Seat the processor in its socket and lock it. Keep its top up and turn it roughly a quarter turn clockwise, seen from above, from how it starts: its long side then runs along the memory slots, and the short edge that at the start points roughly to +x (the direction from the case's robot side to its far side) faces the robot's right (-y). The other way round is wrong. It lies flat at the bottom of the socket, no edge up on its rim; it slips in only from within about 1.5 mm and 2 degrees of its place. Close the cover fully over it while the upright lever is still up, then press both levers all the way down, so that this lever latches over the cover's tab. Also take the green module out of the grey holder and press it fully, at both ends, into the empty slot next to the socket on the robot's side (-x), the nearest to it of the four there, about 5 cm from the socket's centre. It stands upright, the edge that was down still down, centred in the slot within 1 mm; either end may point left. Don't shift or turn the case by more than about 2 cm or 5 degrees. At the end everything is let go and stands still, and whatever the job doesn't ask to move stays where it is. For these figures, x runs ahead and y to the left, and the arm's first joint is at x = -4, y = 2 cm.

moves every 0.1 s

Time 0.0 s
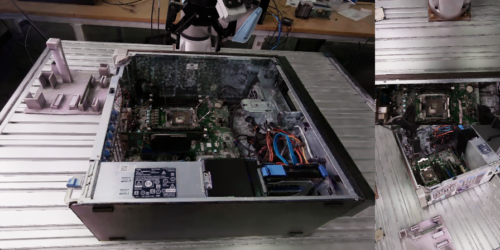C547 R514569374499599510600501503088

R490500511500499500500
R480500522499498500500
R464499539498496500500
R456499547498495499500
R449498554498494499500
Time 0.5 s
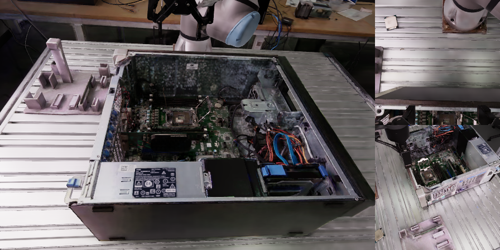C547 R500569389499600508600500508088

R448499555498494499500
R448499557498493500500
R448499557498494500500
R450500555498494500500
R452501552498494499500
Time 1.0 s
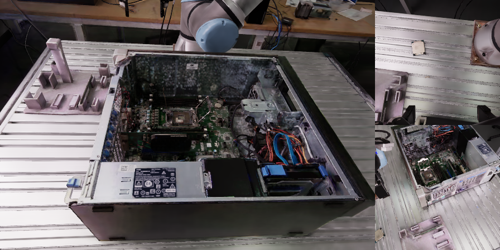C547 R477568414499600505598500518088

R456505547498493499500
R460507544498494499500
R464512539498494500500
R467515536498494499500
R469528533499495499500
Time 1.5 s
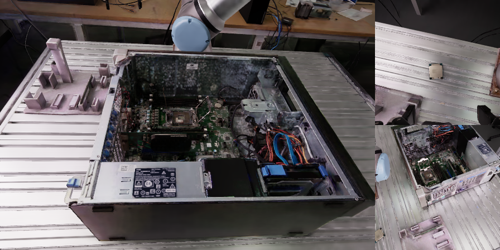C547 R459573434500600502596500528088

R469538533499497499500
R480552522
R489558512499498500500
R498561503
R499559502499498500500
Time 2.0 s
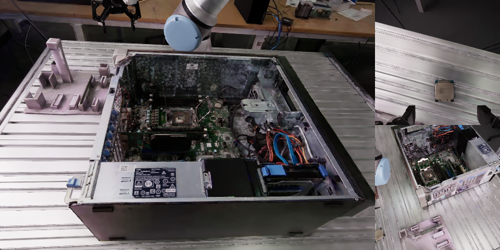C547 R452598441500600501595500531088

R500545500
R500532500
R499514500
R500506500
hold
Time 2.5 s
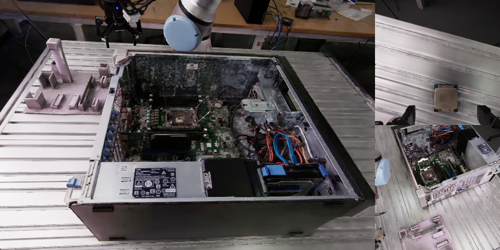C547 R452608441500600500595500532088

hold
R500511502500500500470
R501521503500501500470
R502526504500501500471
R501521503500500500487
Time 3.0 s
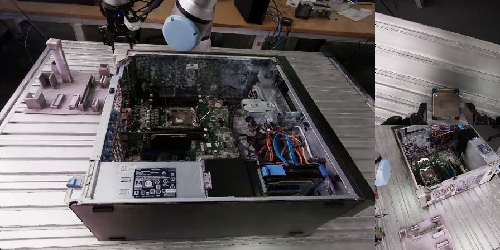C547 R453615442500600500595500531058

R500514502
R500510501
R500505500
R500502500
hold
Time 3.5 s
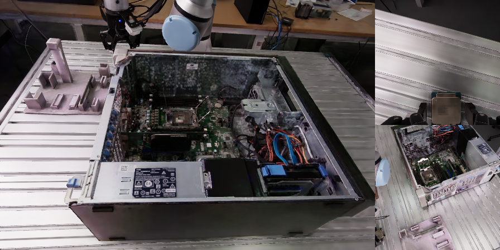C547 R453618442500600500595500532058

hold
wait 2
R500500500500501500478
R500500500500500500478
R500500500500500500479
R500500500500500500494
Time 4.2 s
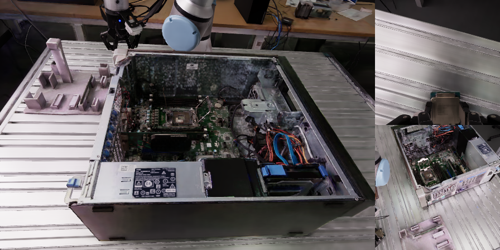C547 R453618442500600500595500532042

R500500500500500500494
R500500500500500500494
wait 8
R500488500
R500475500
R499470501
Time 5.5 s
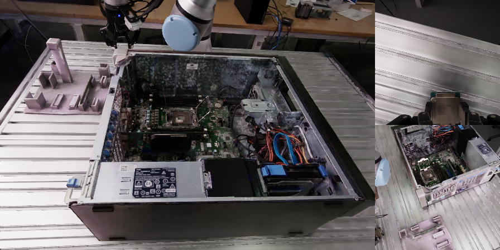C547 R453613442500600500595500532042

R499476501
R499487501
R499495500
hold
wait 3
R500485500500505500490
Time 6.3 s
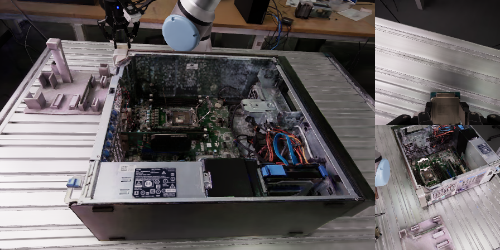C547 R453608442500600500595500531042

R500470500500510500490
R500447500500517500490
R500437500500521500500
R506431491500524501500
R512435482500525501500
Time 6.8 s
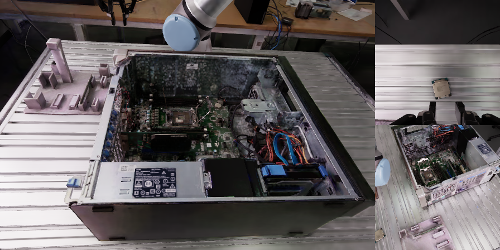C547 R454583441500600500600500502032

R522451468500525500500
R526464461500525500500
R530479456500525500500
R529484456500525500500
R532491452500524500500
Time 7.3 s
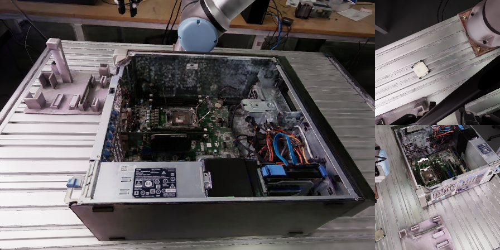C547 R466570422500600500593500462032

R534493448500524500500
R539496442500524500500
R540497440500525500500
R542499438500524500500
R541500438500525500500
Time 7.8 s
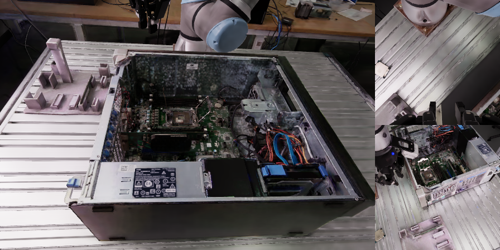C547 R484568395500600500571500430032

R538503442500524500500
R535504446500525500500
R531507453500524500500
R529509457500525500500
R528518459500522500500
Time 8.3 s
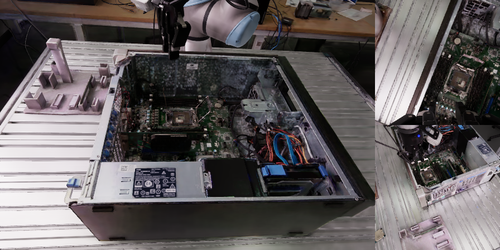C547 R499572371500600500538500408032

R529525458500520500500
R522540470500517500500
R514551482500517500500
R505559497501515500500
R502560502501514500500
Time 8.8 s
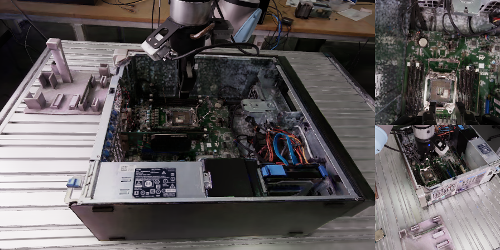C547 R507592361500600500512500401032

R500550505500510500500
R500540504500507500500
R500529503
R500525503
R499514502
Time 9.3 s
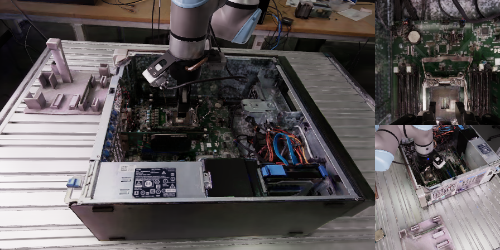C547 R507608362500600500504500400032

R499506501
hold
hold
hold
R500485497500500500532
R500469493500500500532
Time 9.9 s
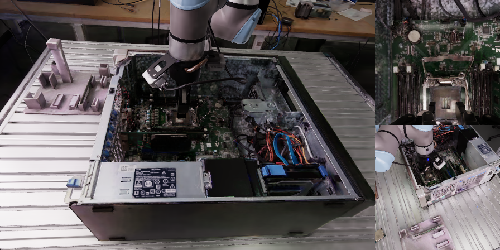C547 R507606362500600500504500400039

R500445489500496500531
R501435489500492500518
R497425498500477500506
R494425507500465500500
R480442529499461500500
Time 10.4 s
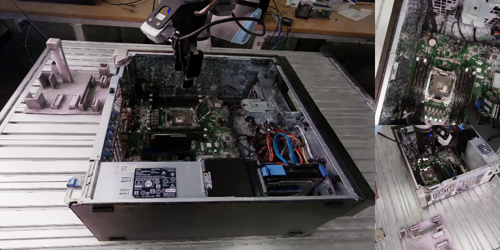C547 R505576362500600501535500406064

R469461545499465500500
R464482554500471500500
R468489550500473500500
R467495552500475500500
R464496556500475500500
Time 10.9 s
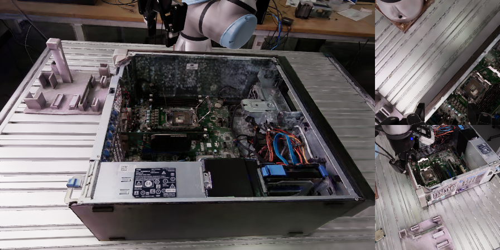C547 R490568385500600500573500432064

R460498562500475500500
R458499565500475500500
R457501566500475500500
R458502564500475500500
R462505559500475500500
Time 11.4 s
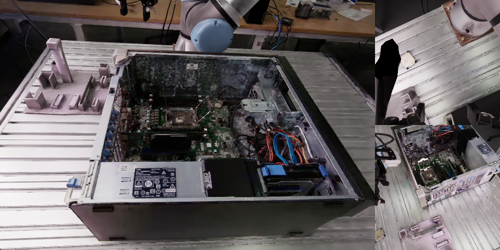C547 R470568415500600500594500467064

R465507555500475500500
R470511547500475500500
R472514542500475500500
R473526540500479500500
R473537541500483500500
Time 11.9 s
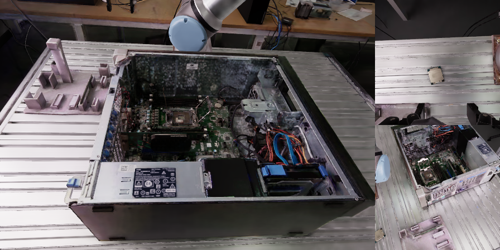C547 R456575436500600500600500504064

R481552529500486500500
R490560516500487499500
R497563504500487499500
R499562502500488500500
R501547500500491500500
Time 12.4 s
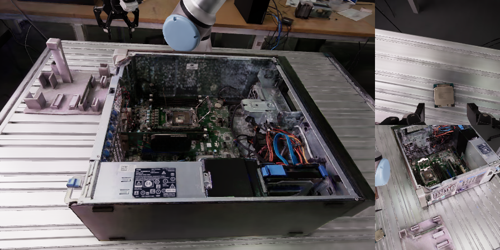C547 R452602442500600500597500524064

R501535500500494500500
R500515500500497500500
R501507500
hold
hold
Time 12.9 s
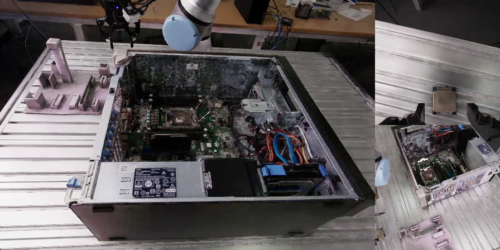C547 R453608442500600500596500528064

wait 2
R500511500500500500494
R500522500500500500494
R500526500500500500495
R500522499
R499514499
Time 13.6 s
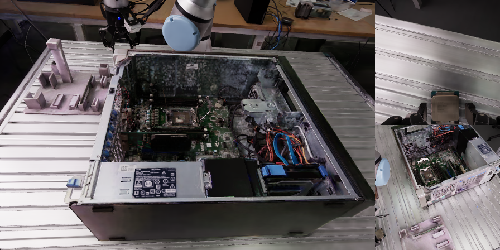C547 R453617442500600500596500528058

R500510499
R499504500
R500502500
hold
hold
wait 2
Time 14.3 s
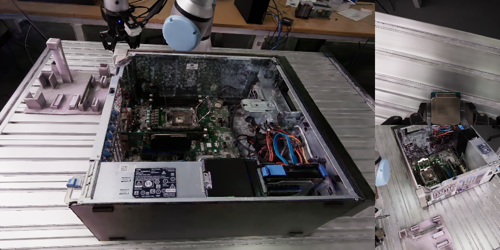C547 R453619442500600500596500528058

R499500500500500500478
R499500500500500500478
R499500500500500500478
R500499500500500500492
R500499500500500500492
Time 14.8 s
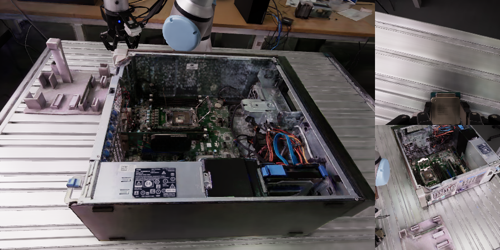C547 R453619442500600500596500528044

R500500500500500500492
hold
hold
hold
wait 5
R500487500
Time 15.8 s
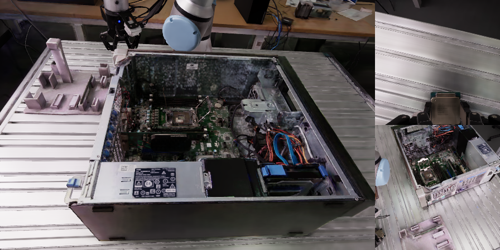C547 R453618442500600500596500528044

R500475500
R499470500
R500476500
R500487501
R500494501
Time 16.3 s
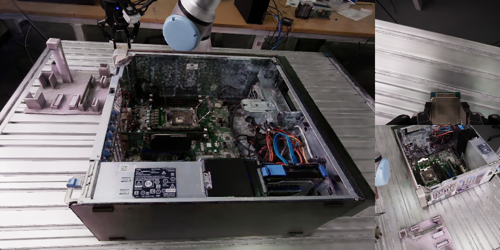C547 R453609442500600500596500528044

hold
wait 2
R500485500500505500490
R499470500500510500490
R499447500500517500490
R500436500500520500490
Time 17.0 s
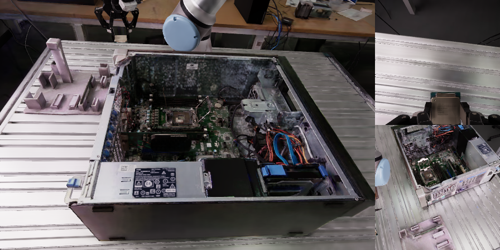C547 R453596442500600500599500514044

R506431491500524500490
R512436481500524500490
R522451467500525500490
R527464460500524500490
R530479456500524500490
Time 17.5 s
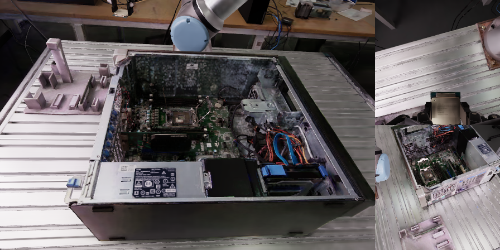C547 R461572430500600500597500475044

R529485456500524500490
R532491452500524500490
R535493448500524500490
R540496442500523500490
R542498439500524500490
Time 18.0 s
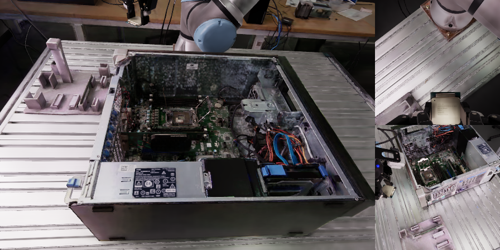C547 R476568406501600500580500441044

R542500437500524500490
R541501437500524500490
R539503442500524500490
R537504446500524500490
R532507453500524500490
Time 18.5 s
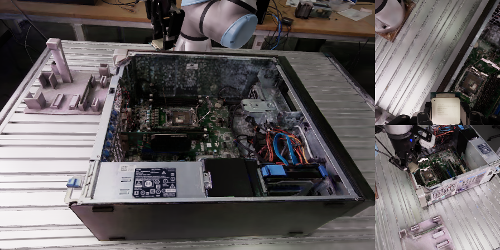C547 R494569379501600500552500414044

R530510456500523500490
R529518459500521500490
R530525458500519500490
R522541470501517500490
R515552482501516500490
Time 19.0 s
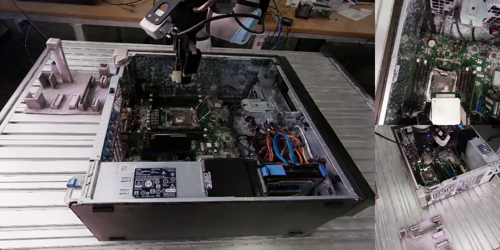C547 R506581361501600500522500402044

R506561497501515500490
R503560502500514500490
R500551505500510500490
R500541504500507500490
R500530503
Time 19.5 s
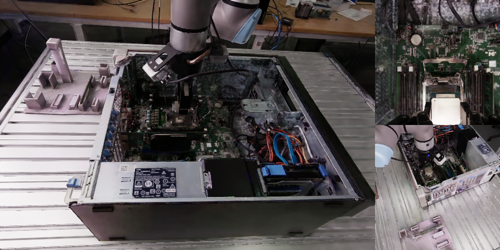C547 R507604362501600500505500400044

R500525503
R500514502
R500507501
hold
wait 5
R501504500
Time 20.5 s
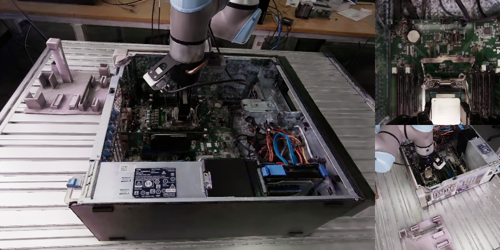C547 R507610362501600500504500400044

R501508500500499501490
R501507500
R501503500
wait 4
R500501500
R500502500500501499490
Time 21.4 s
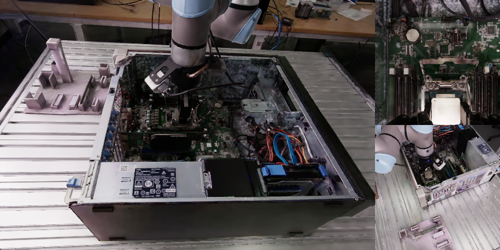C547 R508612362500600500505500400044

hold
hold
hold
hold
R500500500500500500514
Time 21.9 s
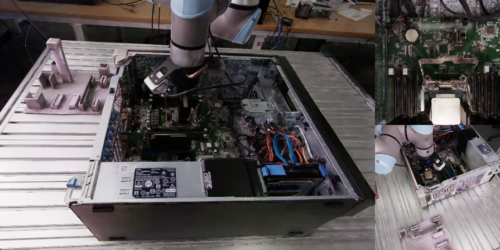C547 R508612362501600500505500400044

R500500500500500500506
R500500500500500500506
hold
hold
hold
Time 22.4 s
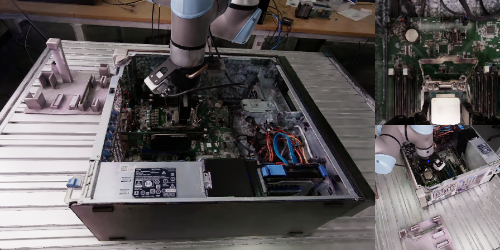C547 R508612362501600500505500400050

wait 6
R500492500
R500484500
R499475499
R499473499
R499482499
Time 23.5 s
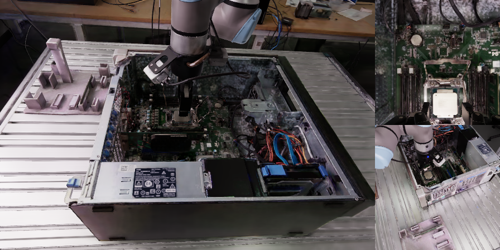C547 R508604362501600500505500400050

R499492499
hold
hold
R507487499500499500460
R515474499500499500460
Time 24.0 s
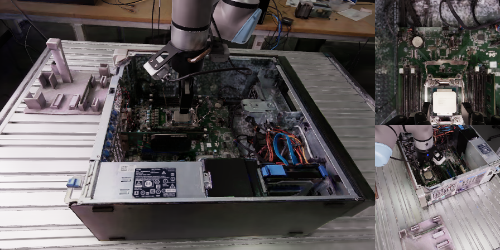C547 R509601362501600501505500400041

R528466499500499501460
R534469500499500501467
R546481501500500501483
R553491502500500500491
R543506502
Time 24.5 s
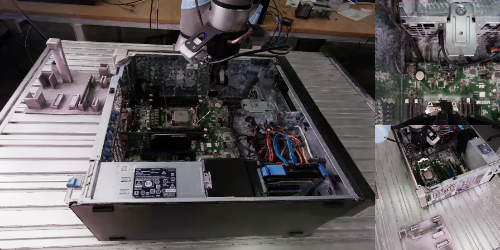C547 R528591362500600500506500400000

R526514502
R506520501
R497520500
R486511499
R481502499
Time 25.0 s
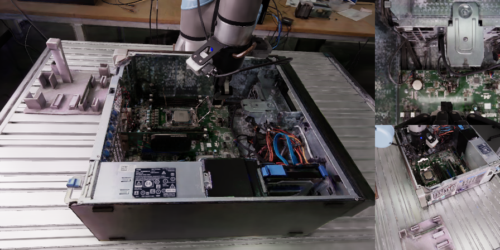C547 R528598362500600500506500400000

R478494499
R477493499
R476495498
R475498498
R473501495
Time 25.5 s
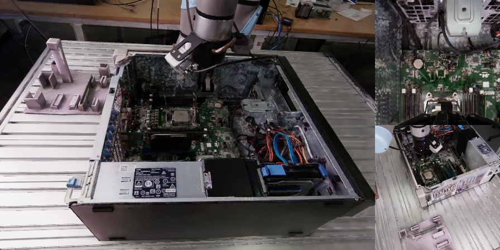C547 R517596362500600500506500400000

R471504493
R469508487
R469511483
R474518478
R479523476
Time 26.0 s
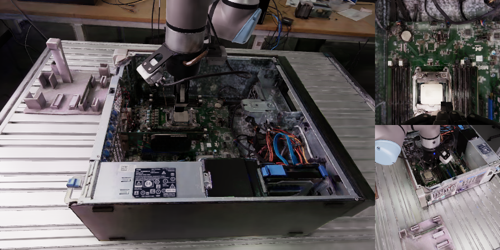C547 R504602355500600500506500400000

R489525483
R494522492
R499513499
R500506500
hold
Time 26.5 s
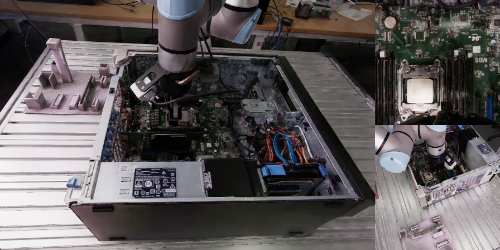C547 R502609352500600500506500400000

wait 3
R501504500
R501507500
R501509500
R501508500
R501505501
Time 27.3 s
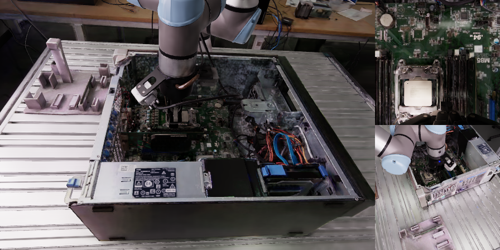C547 R502611351500600500506500400000

R501503501
hold
hold
R499487503
R498474504
R484464510510500500500
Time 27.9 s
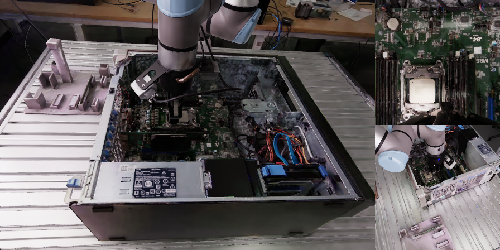C547 R501606353500600502506502400000

R473466516520500501500
R467473525524500502500
R472480530520500502500
R481490536511500501500
R489495538504500500500
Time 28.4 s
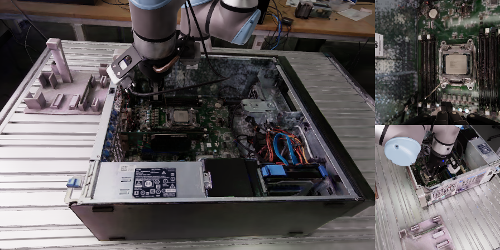C547 R490596366499596529505529405000

R504499528
R513498514
R523500504
R526502504
R527506503
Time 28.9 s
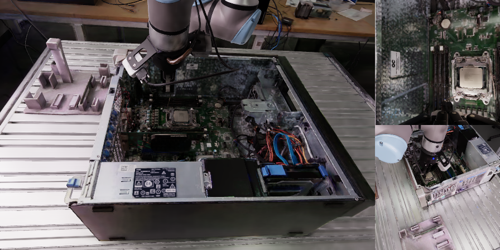C547 R498597371499596529505529404000

R525509502
R523514502
R521517502
R518520503
R515521502
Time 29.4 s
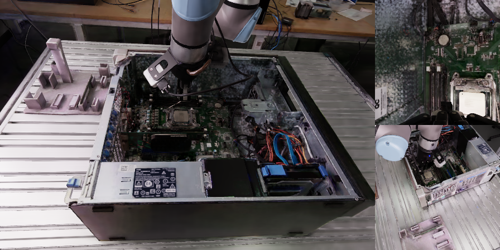C547 R507604372499596529505529404000

R511520502
R508518502
R504510502
R502505501
hold
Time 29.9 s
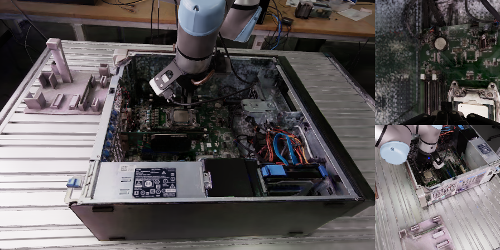C547 R510609372499596529505529404000

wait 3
R501502501
R501503501
R501505501
R501505502501500500500
R500504501
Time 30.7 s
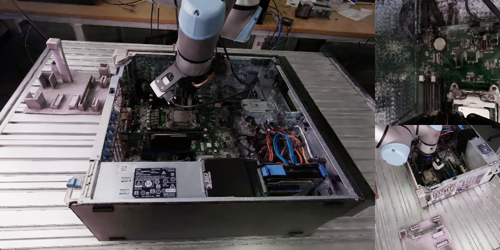C547 R510611372499596529505529404000

hold
hold
hold
R500500500
R500500500
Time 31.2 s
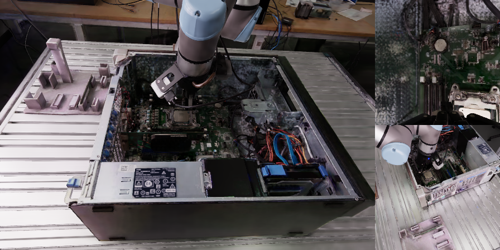C547 R511611373499595530506530405000

hold
R500494500
R499494499
R499495499
R499498499
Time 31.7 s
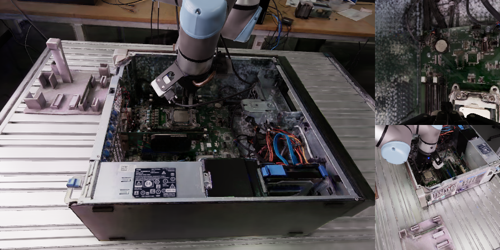C547 R511609373499595530505530405000

R499498499
hold
R499499499
R499486492500500500526
R500473485500500500526
R501454480499495499525
R501445481498490499512
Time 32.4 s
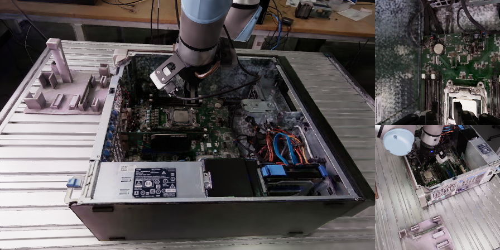C547 R511598368499595530509530405026

R498433489497482497500
R495428496496476496500
R474437507495473496500
R455451512495473496500
R444471515496474496500
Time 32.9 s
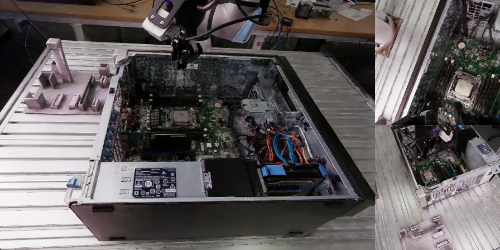C547 R500571369495597522546522414026

R449482513496474496500
R446491514496474496500
R441493516496474496500
R434497518496474496500
R431499519496475497500
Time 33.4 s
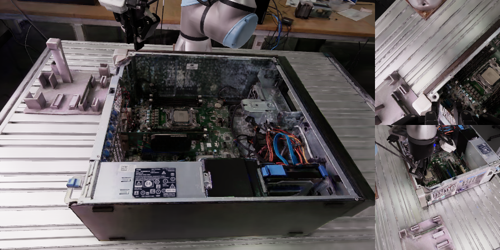C547 R473567376494599513578513439026

R433503519496475497500
R437505517496474496500
R445510515496474496500
R450512513497474496500
R453522513497479497500
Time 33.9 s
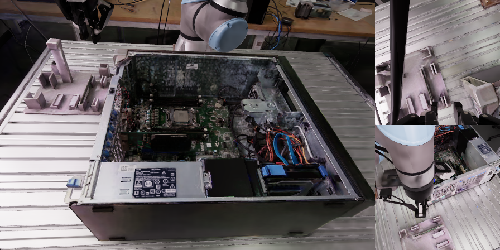C547 R447571384496600505597505475026

R453531513498483497500
R465546510498487498500
R479555505498488498500
R493561502498489498500
R497559501498489498500
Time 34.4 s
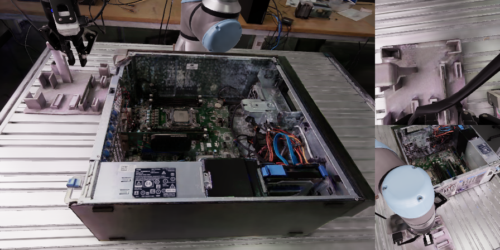C547 R435594387499600501600501496026

R500545500499492499500
R500532500499494499500
R500515500
R501507501
hold
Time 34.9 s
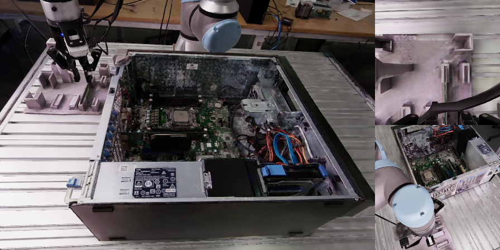C547 R435604387500600499600500503026

hold
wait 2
R500508499500500500488
R500516497501501500488
R501520498501501500489
R501517499
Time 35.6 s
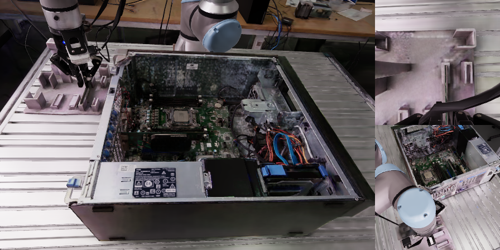C547 R435609386500600500600500502014

R501510500
R500505500
hold
hold
R500500500500500500486
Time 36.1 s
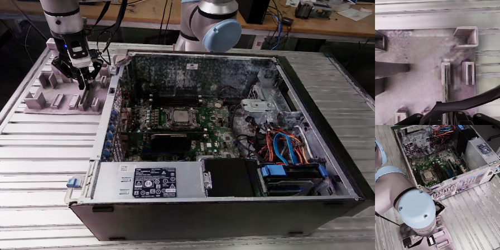C547 R435611386500600500600500502014

R500500500500500500486
R500500500500500500486
hold
hold
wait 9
R500487500
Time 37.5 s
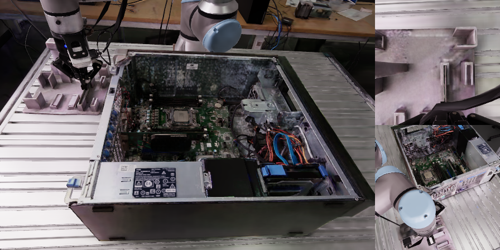C547 R435611386500600500600500502001

R500474500
R500469500
R500474500
R499486500
R499493500
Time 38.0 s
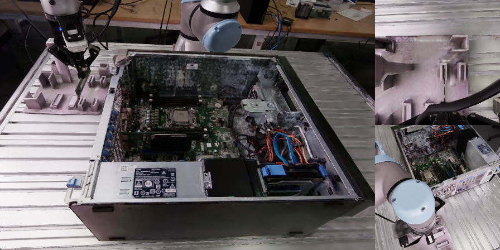C547 R435601386500600500600500502001

hold
hold
R499484500500504500499
R499469500501508501499
R499446500502515502499
R500435499503519503499
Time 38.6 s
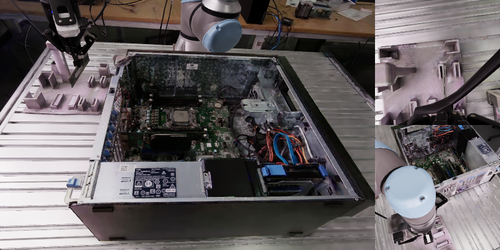C547 R435588386499600502599501490001

R514431494503522504499
R527438490503523504499
R541456486503524504499
R543470484503526504499
R550483482503527504499
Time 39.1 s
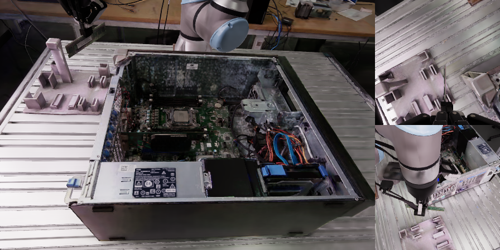C547 R450566381495599509588509453001

R553487481503528504499
R561493478504528504499
R566496476504528504499
R567499476504528504499
R564502478503528504499
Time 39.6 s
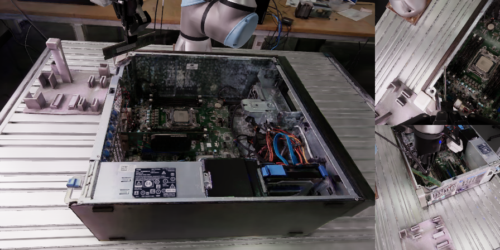C547 R478563371494598517557517420001

R556506481504528504499
R551508484504528504499
R549521486503525504499
R552533487503522503499
R534551497502519503499
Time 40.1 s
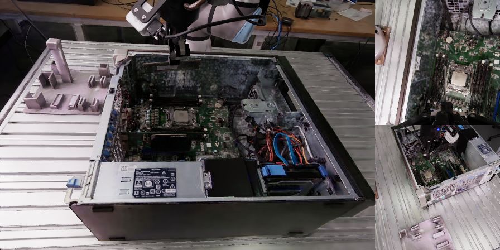C547 R502573364497597524520524405001

R515560506503518502499
R501557513502512502499
R500548513501508501499
R500539514
R499537515
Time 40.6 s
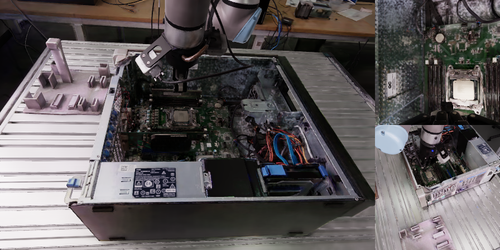C547 R504596369498596526504526404001

R500528512
R499521509
R499510504
R500504502
hold
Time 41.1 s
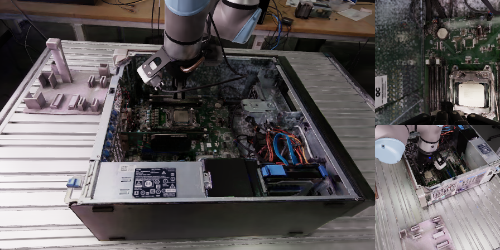C547 R504602372499596526504526404001

hold
R501502500
R501504501501500499499
R501503501
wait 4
R499500499
R499500499499499501499
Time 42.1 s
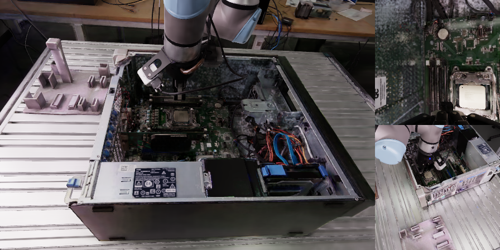C547 R504603372499596527505527404001

hold
hold
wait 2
R500501501501501500499
R501501501
hold
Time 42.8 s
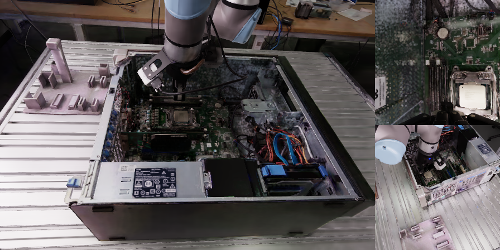C547 R504603372499596527504527404001

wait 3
R499502501
R499504501
R499504501
R500502501
hold
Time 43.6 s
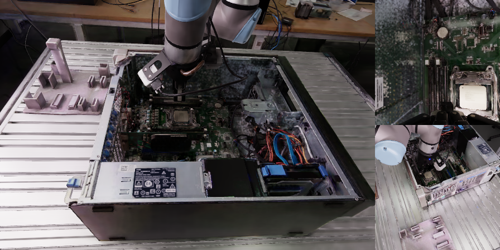C547 R504604372499596527504527404001

hold
R500501501501500499514
R500502501502500500506
R500502501502500500506
R499501501502500501494
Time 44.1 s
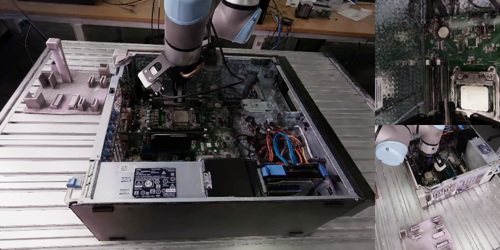C547 R504605373499596529504529404007

hold
hold
hold
hold
R500496500504500500500
R501491500507500500500
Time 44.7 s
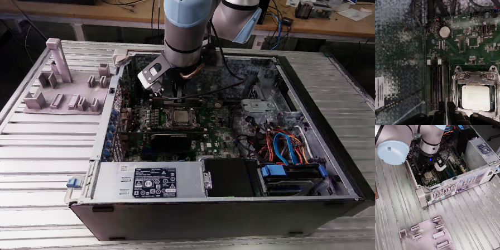C547 R504604373499595533504533406007

R500493500506500500500
R500497500
hold
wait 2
R513500501500500500493
R526500502500500500493
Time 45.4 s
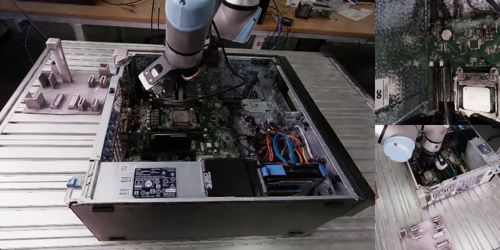C547 R506603373498593536504536407004

R536501504500500500493
R535501505
R525504503
R514506502
R504505501
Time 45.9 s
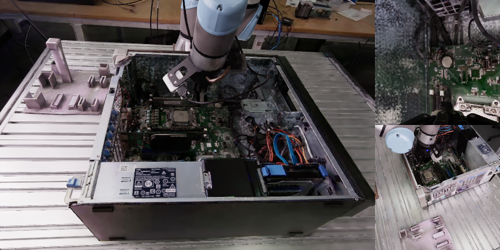C547 R517604374498593536504536407000

R502502501
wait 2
R501502500
R502504501
R502504501
R501502501
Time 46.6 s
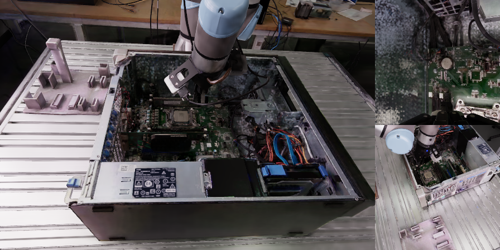C547 R518605374498593536504536407000

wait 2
R496496500
R492492500500499501500
R475491499500499505500
R462495497499500508500
R448497495499500510500
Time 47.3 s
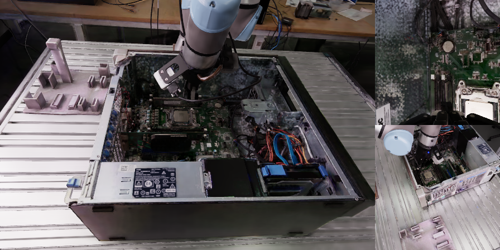C547 R508603374492593536502536407000

R445498496499500510500
R450498497500500509500
R458498497499500508500
R476502498500500505500
R487506498499500503500
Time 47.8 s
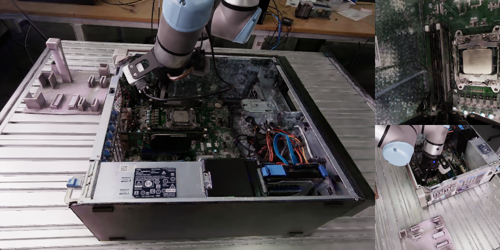C547 R490603373481592535498535406000

R497506500
R498502500
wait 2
R499502500
R499504500
R499503500
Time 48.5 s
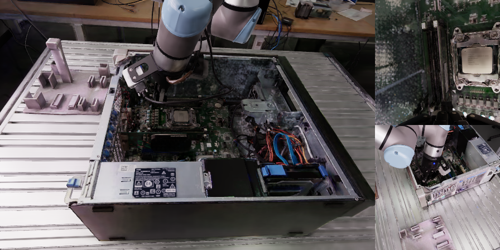C547 R490605373481592535498535406000

hold
hold
hold
R501492495501500500530
R503483490501500500530
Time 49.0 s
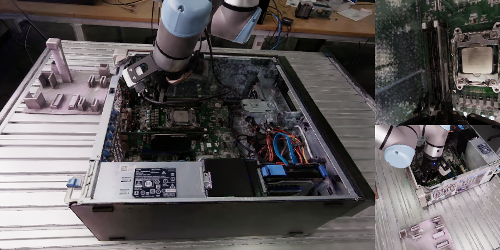C547 R490603372481592535498536407007

R507472479497500498529
R511467473492499495516
R515466472485498489500
R516469477480497485500
R512477485482498486500
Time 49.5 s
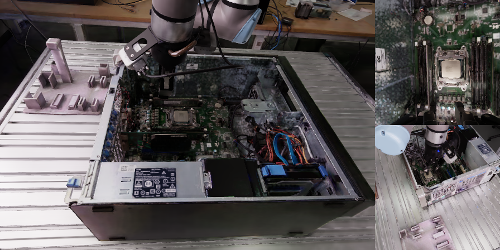C547 R495590362494598517504517402030

R509484490487499490500
R505493495494499496500
R502497497497500499500
hold
hold
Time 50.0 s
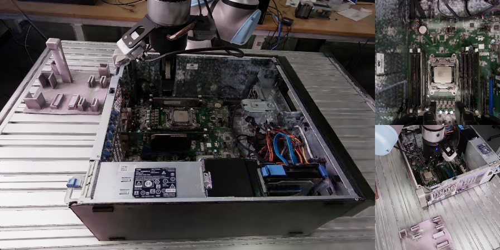C547 R497587360500600509505509401030

hold
hold
hold
hold
hold
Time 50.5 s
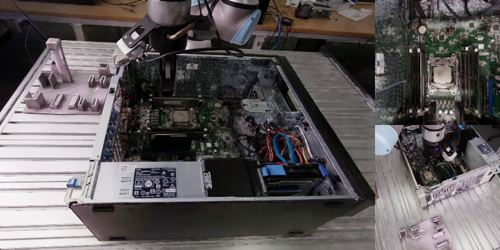C547 R497587360499600509505509401030

hold
hold
hold
hold
hold
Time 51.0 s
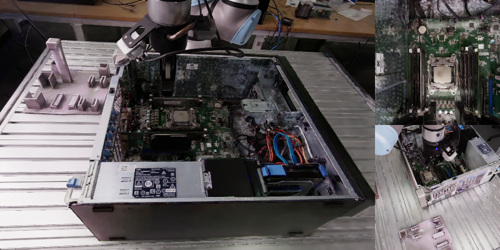C547 R497587360499600509505509401030

hold
hold
hold
hold
hold
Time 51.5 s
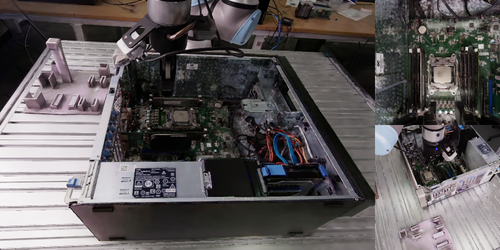C547 R497587360499600509505509401030

done
